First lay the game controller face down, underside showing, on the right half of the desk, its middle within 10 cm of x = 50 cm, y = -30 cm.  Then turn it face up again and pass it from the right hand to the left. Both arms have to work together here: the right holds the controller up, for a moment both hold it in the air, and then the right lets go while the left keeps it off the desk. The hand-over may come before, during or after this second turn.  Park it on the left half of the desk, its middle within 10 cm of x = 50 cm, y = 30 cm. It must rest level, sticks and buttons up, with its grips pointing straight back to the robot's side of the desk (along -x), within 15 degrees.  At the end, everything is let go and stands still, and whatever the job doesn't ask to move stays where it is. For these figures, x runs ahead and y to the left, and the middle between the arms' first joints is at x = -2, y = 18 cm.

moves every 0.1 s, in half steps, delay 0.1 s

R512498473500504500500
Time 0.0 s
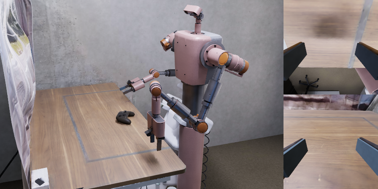C520 R461696794412535468465497594078e601674857 L520700593500600502464499593078e580679609

R522494446500508500500 L497500503
R526492437496508499500 L497500503
R526492437497508497500
R528494436499508497500
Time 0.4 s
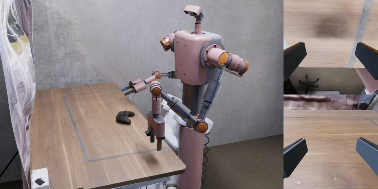C520 R466696783411537473470497595078e608676838 L520700593500600501464499593078e580679609

R528494438498508499500
R526496437498508499500
R528496436496508499500
R527498440496508499500
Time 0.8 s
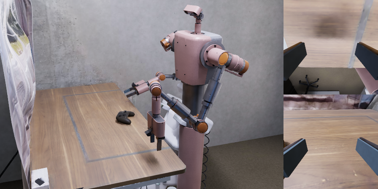C520 R471694772410537477474498597078e615673820 L520700593500600501464499593078e580679609

R527502440497506501500
R528504436499506502500
R528506438499504502500
R527504435504500506500
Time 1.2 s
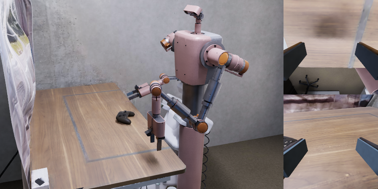C520 R476695759409536481480502598078e621667806 L520700593500600501464499593078e580679609

R529508434502498507500
R528508436503496508500e489514511
R528512436503498508500e485518511
R527512433503498510500
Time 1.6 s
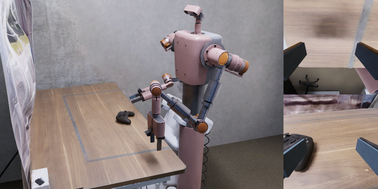C520 R482697746407532482481502598078e620669806 L520700593500600501464499593078e580679609

R526510437503496510500
R517508460502496505500e473528522
R514508469e461540535
R512506468500498504500
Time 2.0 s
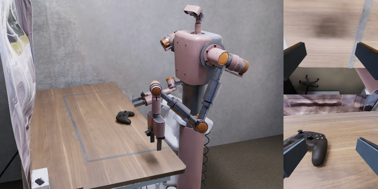C520 R485698737406528481481501598078e616673808 L520700593500600501464499593078e580679609

R513506466
R512506473e462530522
R510506480501498503500e455538530
R507502481
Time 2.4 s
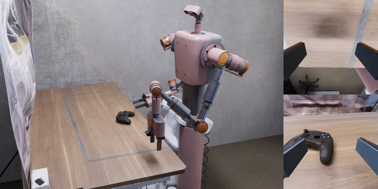C520 R487699732405526481481500598078e610678810 L520700593500600501464499593078e580679609

R506504485
R508504486499500502500e461526517
R508504486e450532524
R506502485
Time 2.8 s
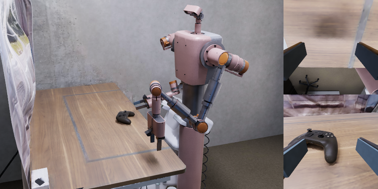C520 R489700729405525481481500598078e604682813 L520700593500600501464499593078e580679609

R503502493
Re491506507
Re492506510
hold
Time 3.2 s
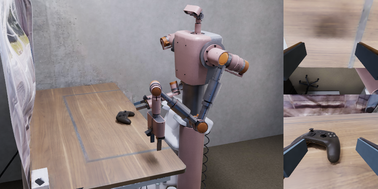C520 R489700728405525481480500598078e600684814 L520700593500600501464499593078e580679609

hold
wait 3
R487526500501498503500
R477546498
R481538499
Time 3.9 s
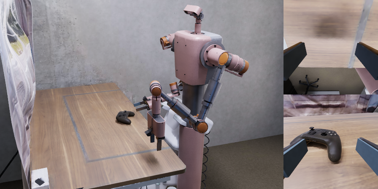C520 R488705727405524480479500598078e596686816 L520700593500600501464499593078e580679609

R484528498e449524517
R484528498e444524519
R481526499
R486520497
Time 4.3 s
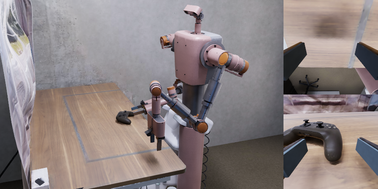C520 R484709727405524480479499598078e589690818 L520700593500600501464499593078e580679609

R488516498
R490512498e466512511
R490512498e463512514
R488510498
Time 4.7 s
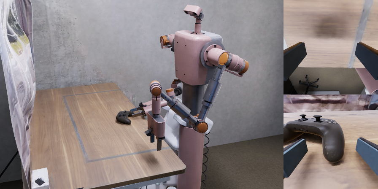C520 R482713727405524480479499598078e584691818 L520700593500600501464499593078e580679609

R490510498
R492510499
R496506499500498500460e483504506
R498502499500498500460e486504508
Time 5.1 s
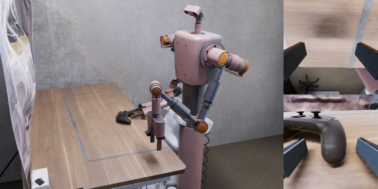C520 R480715727405524480479499598069e581692819 L520700593500600501464499593078e580679609

R498500499500500500460
R500500500500500500460
R500498500500500500460
R500498500500500500460
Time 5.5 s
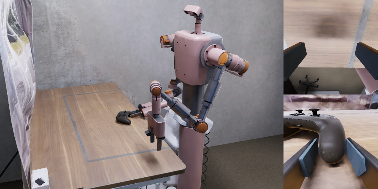C520 R480715727405524479479499598042e579693820 L520700593500600501464499593078e580679609

R500500500500500500460
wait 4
R491474512494498500490
R481448523485496501490
R468448539482498502490
R459462551485498501490
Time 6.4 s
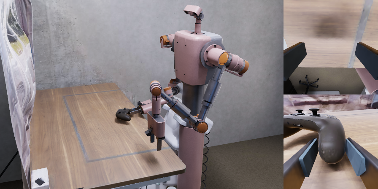C520 R478710729406523476476505597042e579693824 L520700593500600501464499593078e580679609

R459470551487498500490
R459472551489498500490
R456474554489498502490
R455474558487496501490
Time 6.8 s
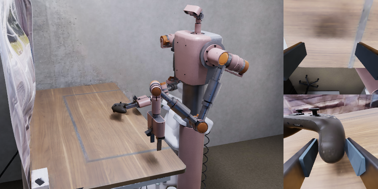C520 R471704739406521472475514596042e575692834 L520700593500600501464499593078e580679609

R471482538493498502490
R469480537493498502490
R462476545489498500490
R457476552489498500490
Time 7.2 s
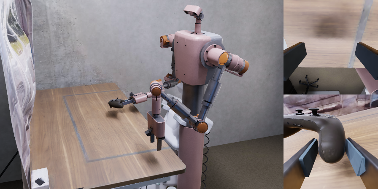C520 R464701748407519469473520594042e571691844 L520700593500600501464499593078e580679609

R469482537493500502490
R475484531493500502490
R477486528493498502490
R477486528494498500490
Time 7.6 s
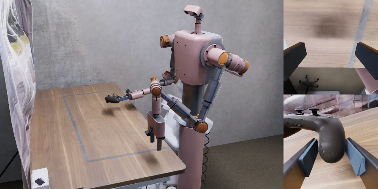C520 R457697755407517467472525593042e567689852 L520700593500600501464499593078e580679609

R481488523
R485488518496500500490e505494510
R489492513e509496505
R491494514497500501490
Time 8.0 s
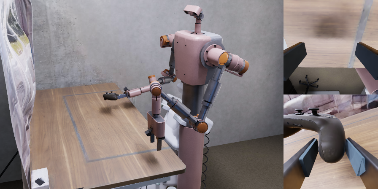C520 R454695760407516466472528592042e565687856 L520700593500600501464499593078e580679609

R491494512
R489492511496498500490
R489492511
R493494508
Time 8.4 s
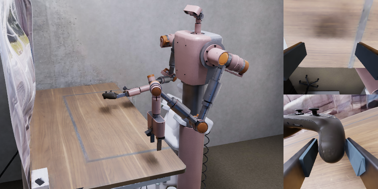C520 R452695762408516465471529591042e565687858 L520700593500600501464499593078e580679609

R497496503e508500497
Re509502493
hold
hold
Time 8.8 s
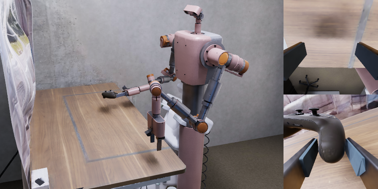C520 R451694763408515465471529591042e566686858 L520700593500600501464499593078e580679609

hold
R500500500463506486490
R500500500423512471490
R499500502412514467490
R499500502414514468490e575506436
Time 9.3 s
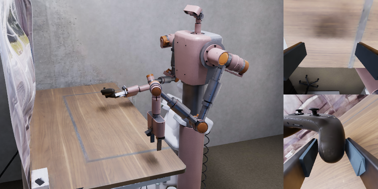C520 R451694762408515465482564575042e571687854 L520700593500600501464499593078e580679609

R499500504414516468490e573504431
R500502504411516464490
R500502504413514465490
R499500502414514468490e546496445
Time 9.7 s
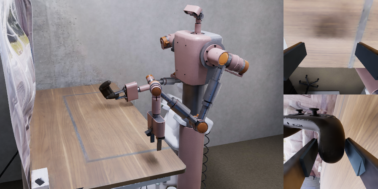C520 R452694762408516465509597521042e584688842 L520700593500600501464499593078e580679609

R499500502414514468490e543496442
R499502504410516466490
R499502504410516466490
R499500502412514467490
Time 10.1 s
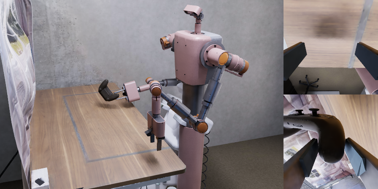C520 R452695762408516464531584456042e591687833 L520700593500600501464499593078e580679609

R487502517436510478490
R475504533459506489490
R467506543469504492490
R467504543469504492490
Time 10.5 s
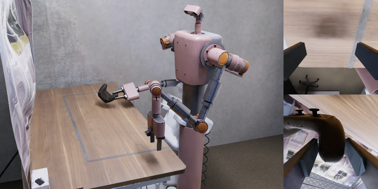C520 R449695765408514464538551423042e590687833 L520700593500600501464499593078e580679609

R467504543469504492490
R467504541469504492490
R467506541469504492490
R467504541467504492490
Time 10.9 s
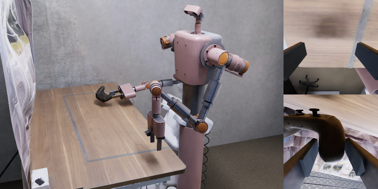C520 R442697773408512464538528412042e584688841 L520700593500600501464499593078e580679609

R468506539469502492490
R472504534474502495490
R480504525484502496490e482498519
R487508517490502498490
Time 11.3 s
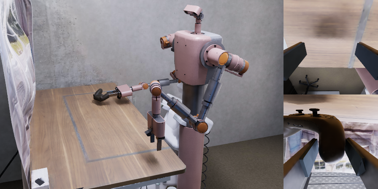C520 R436698781407509464537506407042e578687848 L520700593500600501464499593078e580679609

R491512514490502498490
R492514510492502499490
R496512505
R499512502e487496518
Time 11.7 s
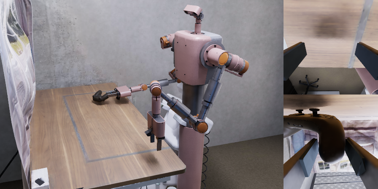C520 R434700783407508465535499406042e576687851 L520700593500600501464499593078e580679609

R499514502e485496522
R499518502
R500512500
R500504500
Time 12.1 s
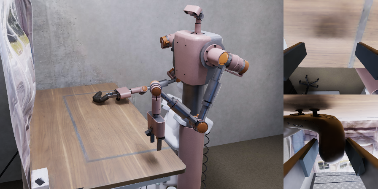C520 R434702783407507464536500407042e574687853 L520700593500600501464499593078e580679609

hold
hold
hold
R500502500501500498537
R500502500501500498537
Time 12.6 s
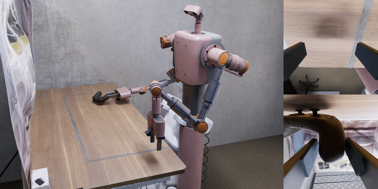C520 R434702783407507464536500407045e574687853 L520700593500600501464499593078e580679609

R500502500500500500528
hold
hold
hold
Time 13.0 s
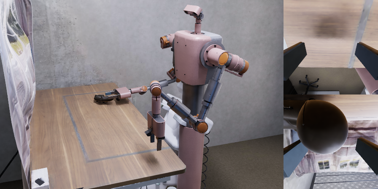C520 R434702783407507465535500407077e574686853 L520700593500600501464499593078e580679609

hold
R521496519501494485500
R544494536500490472500
R531490531498494482500
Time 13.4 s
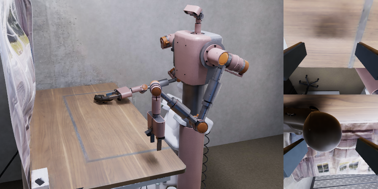C520 R438702786410516461539496408077e578685854 L520700593500600501464499593078e580679609

R526494527498496482500
R531496527500494478500e538494478
R528490532499494480500
R526486527499492474500
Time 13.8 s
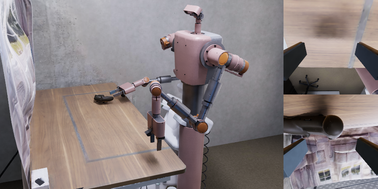C520 R444701790414527457542491410077e584684852 L520700593500600501464499593078e580679609

R525482524499490468500e497514463
R518472522501490468500e472524460
R511468517499490468500
R502478511500494483500
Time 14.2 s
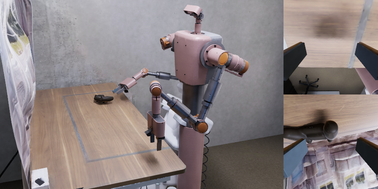C520 R450698794426546450545478413077e583685848 L520700593500600501464499593078e580679609

R495488507e487508489
R497498503e501506481
hold
hold
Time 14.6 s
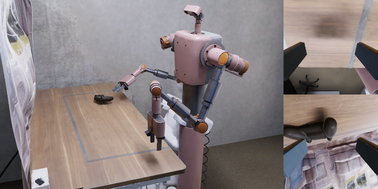C520 R449696795429549449546477414077e579687847 L520700593500600501464499593078e580679609

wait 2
L490498509499500502500e497500503
L464492540497500507500e488500515
L431482581497500518500e479498528
L406470625498502527500e469498542
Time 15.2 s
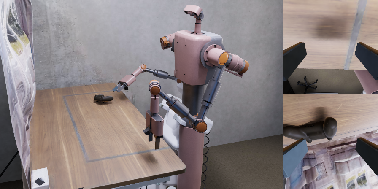C520 R449696795429549449546477414077e579687847 L516699598497600500462498593078e578679611

L394456663501504532500e461494554
L394438695505506538500e456490560
L407422717512506541500e456488565
L430412726519508541500e460486566
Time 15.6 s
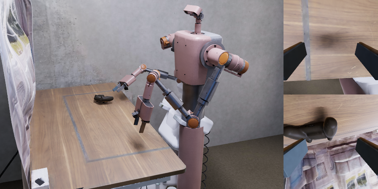C520 R449696795429549449546477414077e579687847 L495689632473596503464487592078e571677621

L455410716521510536500e463486563
L479416691521510529500e469484554
L495430650519510524500e477488543
L501456592511506515500e488492525
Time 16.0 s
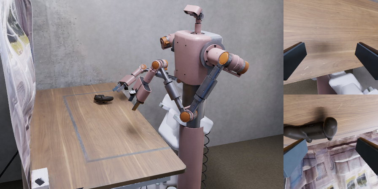C520 R449696795429549449546477414077e579687847 L486672673451585518474465590078e564675632

L503482537505504504500e494496511
L502496507
hold
hold
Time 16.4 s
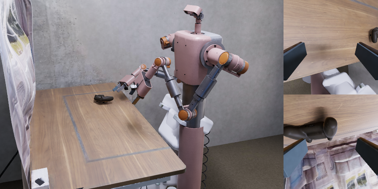C520 R449696795429549449546477414077e579687847 L487668681448582523477461589078e563674635

hold
R485522488499506502500
R472540479499510502500
R478534479498508499500e501522406
R482528480500506500500e500520399
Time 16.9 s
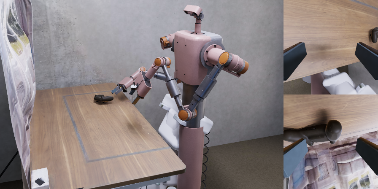C520 R446701793427548452543478412077e579689841 L487668681448582523477461589078e563674635

R479526481496508500500
R481526482497506501500
R485520488e497504452
R489516489e495504456
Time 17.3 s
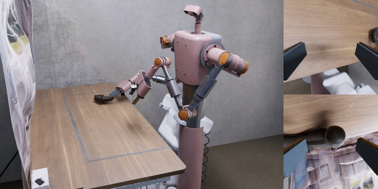C520 R442706790424547455539478411077e578691828 L487668681448582523477461589078e563674635

R491510490
R490510492498502499500
R490510492
R492510493
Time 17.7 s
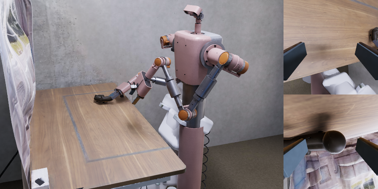C520 R440708788424547455538477411077e577692822 L487668681448582523477461589078e563674635

R491510495
R495506496
R499502497500502500460
R500500500500502500460
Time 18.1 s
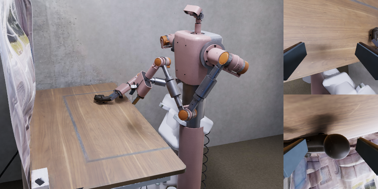C520 R439710788424547456538478410059e576692821 L487668681448582523477461589078e563674635

R501500498500500500460
R499500497500500500460
R500500500500500500460
R500500500500500500460
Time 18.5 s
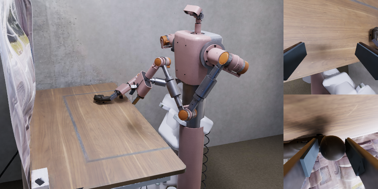C520 R439710787424547456538477410041e577692821 L487668681448582523477461589078e563674635

R500500500500500500460
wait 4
R501484498507494511490
R501468498513490522490
R502460494514490525490
R503458486514488525490
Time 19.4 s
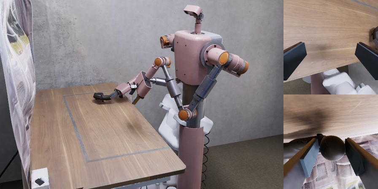C520 R439707787421543456543486411041e578691824 L487668681448582523477461589078e563674635

R508456478516488525490e514494535
R511454472514488525490
R507472481507492515490
R502492494502498505490
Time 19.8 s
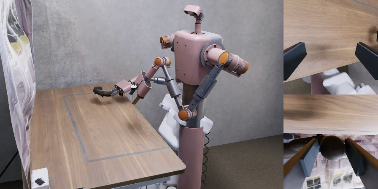C520 R440699783419534453551503414041e581690830 L487668681448582523477461589078e563674635

hold
hold
hold
hold
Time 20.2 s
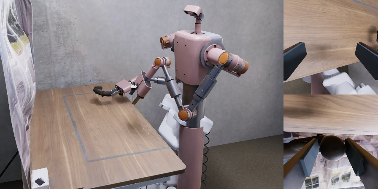C520 R441698782419534452552504415041e581690831 L487668681448582523477461589078e563674635

R500498496503498503490e498500499
R499496480512494507490e493502502
R496496460525488514490e482504502
R495494438538480523490e473508503
R497490424549474529490e466508504
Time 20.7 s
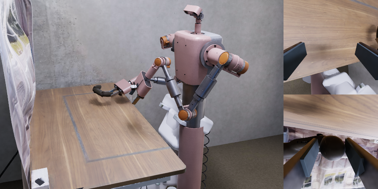C520 R440698776419534452557524421041e578691831 L487668681448582523477461589078e563674635

R497486411559470537490e459510506
R498480403567466544490e452510508
R503476396573464551490e448510508
R508472394578462559490e445508509
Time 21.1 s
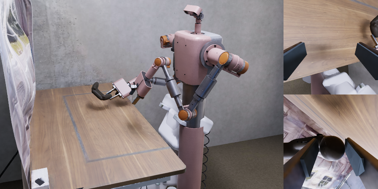C520 R439695760421533449558567453041e571693832 L487668681448582523477461589078e563674635

R514466394580462565490e443506510
R518464396583464570490e439504513
R523462400582464576490e437502513
R530460404580464577490e439500513
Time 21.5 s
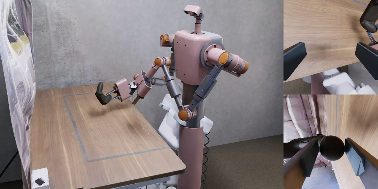C520 R442689740420526446520596518041e559694834 L487668681448582523477461589078e563674635

R536464411576468576490e439498513
R540466417574470577490e442496512
R543468424567472577490e446494514
R544472433559476571490e450494513
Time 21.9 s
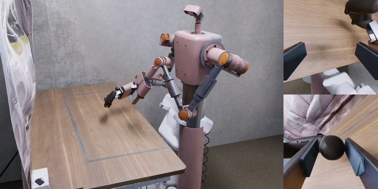C520 R449681722423514438461565565041e547693837 L487668681448582523477461589078e563674635

R543478443552480567490e453492510
R541484454545484557490e460492510
R535488464534488547490e467494507
R524492475524490533490e476494506
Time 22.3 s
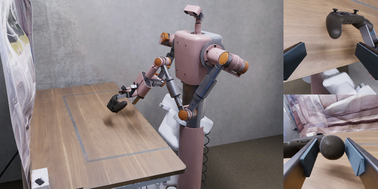C520 R457677711428504431432514572041e539692839 L487668681448582523477461589078e563674635

R516494485514494520490e486496503
R504498495504498506490e496498500
hold
hold
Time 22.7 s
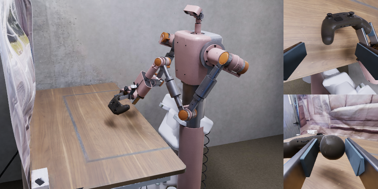C520 R460677709430502429429498570040e536691840 L487668681448582523477461589078e563674635

hold
hold
L492508503e502502494
L477530510499500502500e507504477
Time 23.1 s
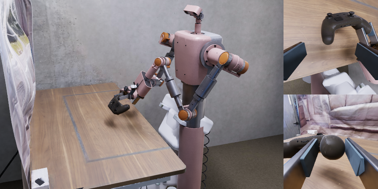C520 R460677709430502429429499570040e536691840 L486668681448582523477461589078e563674634

L460556515501502503500e512504457
L455576511e514504445
L462576505502502501500e513504449
L477554500e511502466
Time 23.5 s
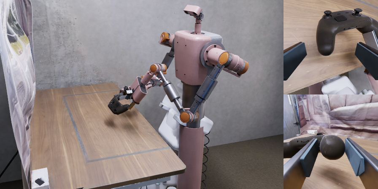C520 R460677709430502429429499570040e536691840 L479679684447581525479459589078e564674628

L491526496e504500484
L498506499
hold
hold
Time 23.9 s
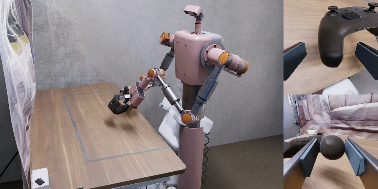C520 R460677709430502429429499570040e536691840 L477684683447581525479459589078e565675623

hold
L500500500500500500460
L498500499500500500460
L500500500500500500460
L500500500500500500460
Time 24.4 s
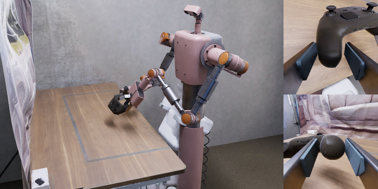C520 R460677709430502429429499570040e536691840 L476684684447581525480459589043e565675623

L500500500500500500460
L500500500500500500460
L500500500500500500460
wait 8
R500500500500500500538
R500500500500500500538
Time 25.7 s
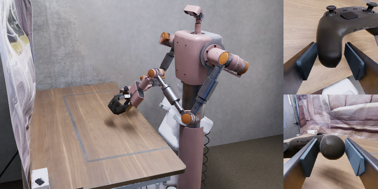C520 R460677709430502429429500570044e536691840 L477684684447581525479459589043e565675623

R500500500499500502529
R500502500500500500505
hold
hold
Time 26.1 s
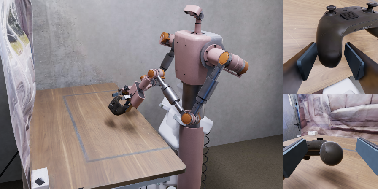C520 R460675709430500428428500570077e537691840 L477685683448582524479460589043e566675623

hold
R515476516
R532454534
R541444539
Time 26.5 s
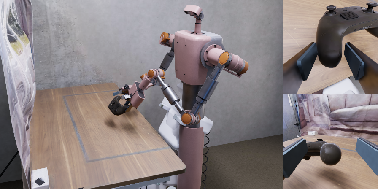C520 R462672711430501429429500570077e536691842 L477685683448582525479460589043e566675623

R539446538
R523466524
R507488509
hold
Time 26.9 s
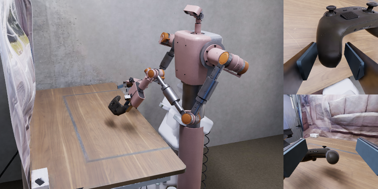C520 R468664716431500428428500569077e536689847 L477685683448582525479460589043e566675623

hold
hold
L497506492499498502490e507504498
L488522474497494507490e527518491
L482542446494492515490e553534479
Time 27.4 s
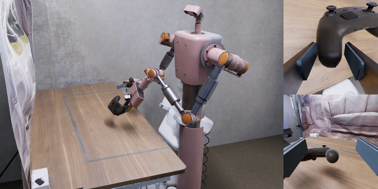C520 R468664716430500428428500570077e536689848 L476685683446581524479459589043e568676623

L479560419490490522490e582546469
L487574399484490526490e605552465
L501578389478492530490e624550461
L519574387469498531490e635544459
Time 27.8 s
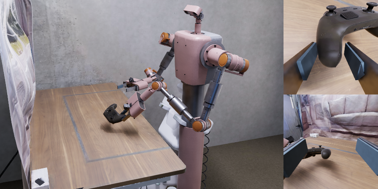C520 R468664716430500428428500570077e536689848 L472696667431571514481464591043e583684618

L534566398463504531490e637532460
L547554415462510528490e634522463
L556544438461514524490e623510467
L555534461467514520490e602502472
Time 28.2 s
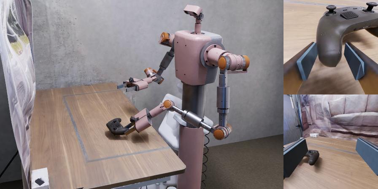C520 R468664716430500428428500570077e536689848 L479708648417556501492486599043e609690610

L546524479474514514490e579498478
L530514490485510507490e547496488
L515506495495504502490e519498494
L503502497
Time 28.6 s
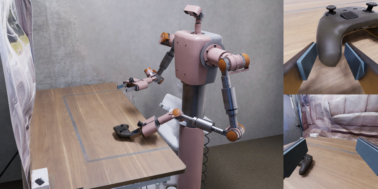C520 R468664716430500428428500570077e536689848 L486712644413549500501501600043e623690606

hold
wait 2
L500508500e504502506
L502524501499498502490e514504514
L504530501e516506515
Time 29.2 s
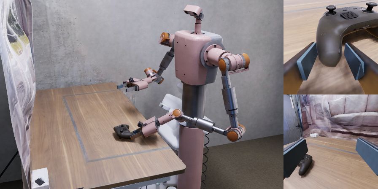C520 R468664716430500428428500570077e536689848 L486713644412548500501501600043e624690606

L504520501e510502508
L501506498
hold
hold
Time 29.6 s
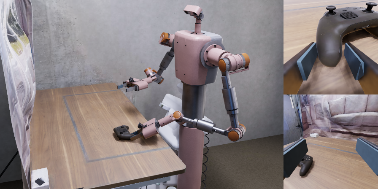C520 R468664716430500428428500570077e536689848 L486714644412547500500501600042e626690608

hold
L502504501
L502502501500500500537
L500502500500500500537
L500502500500500500528
hold
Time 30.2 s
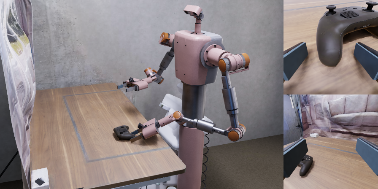C520 R468664716430500428428500570077e536689848 L486715644412547500500501600076e626690608

hold
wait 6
L509480499e502496488
L532438501e505488465
L552408503e507480447
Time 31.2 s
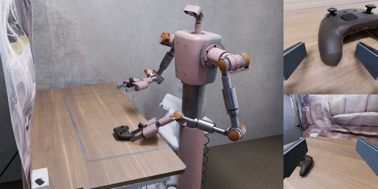C520 R468664716430500428428500570077e536689848 L488712644412547499500501600078e626690607

L550422504e507480453
L525464501e505490476
L506492500
hold
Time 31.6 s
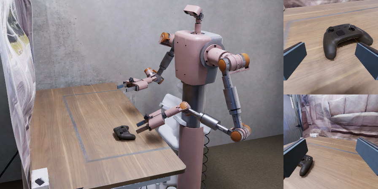C520 R468664716430500428428500570077e536689848 L495700644412547500500501600078e627687600

hold
hold
hold
hold
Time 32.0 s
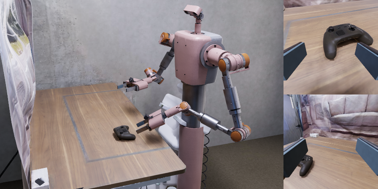C520 R468664716430500428428500570077e536689848 L495700644412547500500501600078e627687600

hold
hold
hold
hold
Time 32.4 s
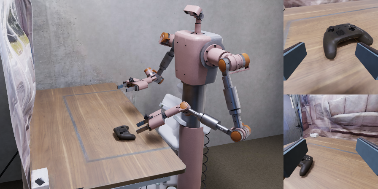C520 R468664716430500428428500570077e536689848 L495700644412547500500501600078e627687600

hold
hold
hold
hold
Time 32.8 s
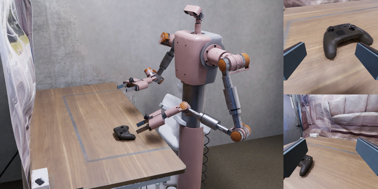C520 R468664716430500428428500570077e536689848 L495700644412547500500501600078e627687600

done
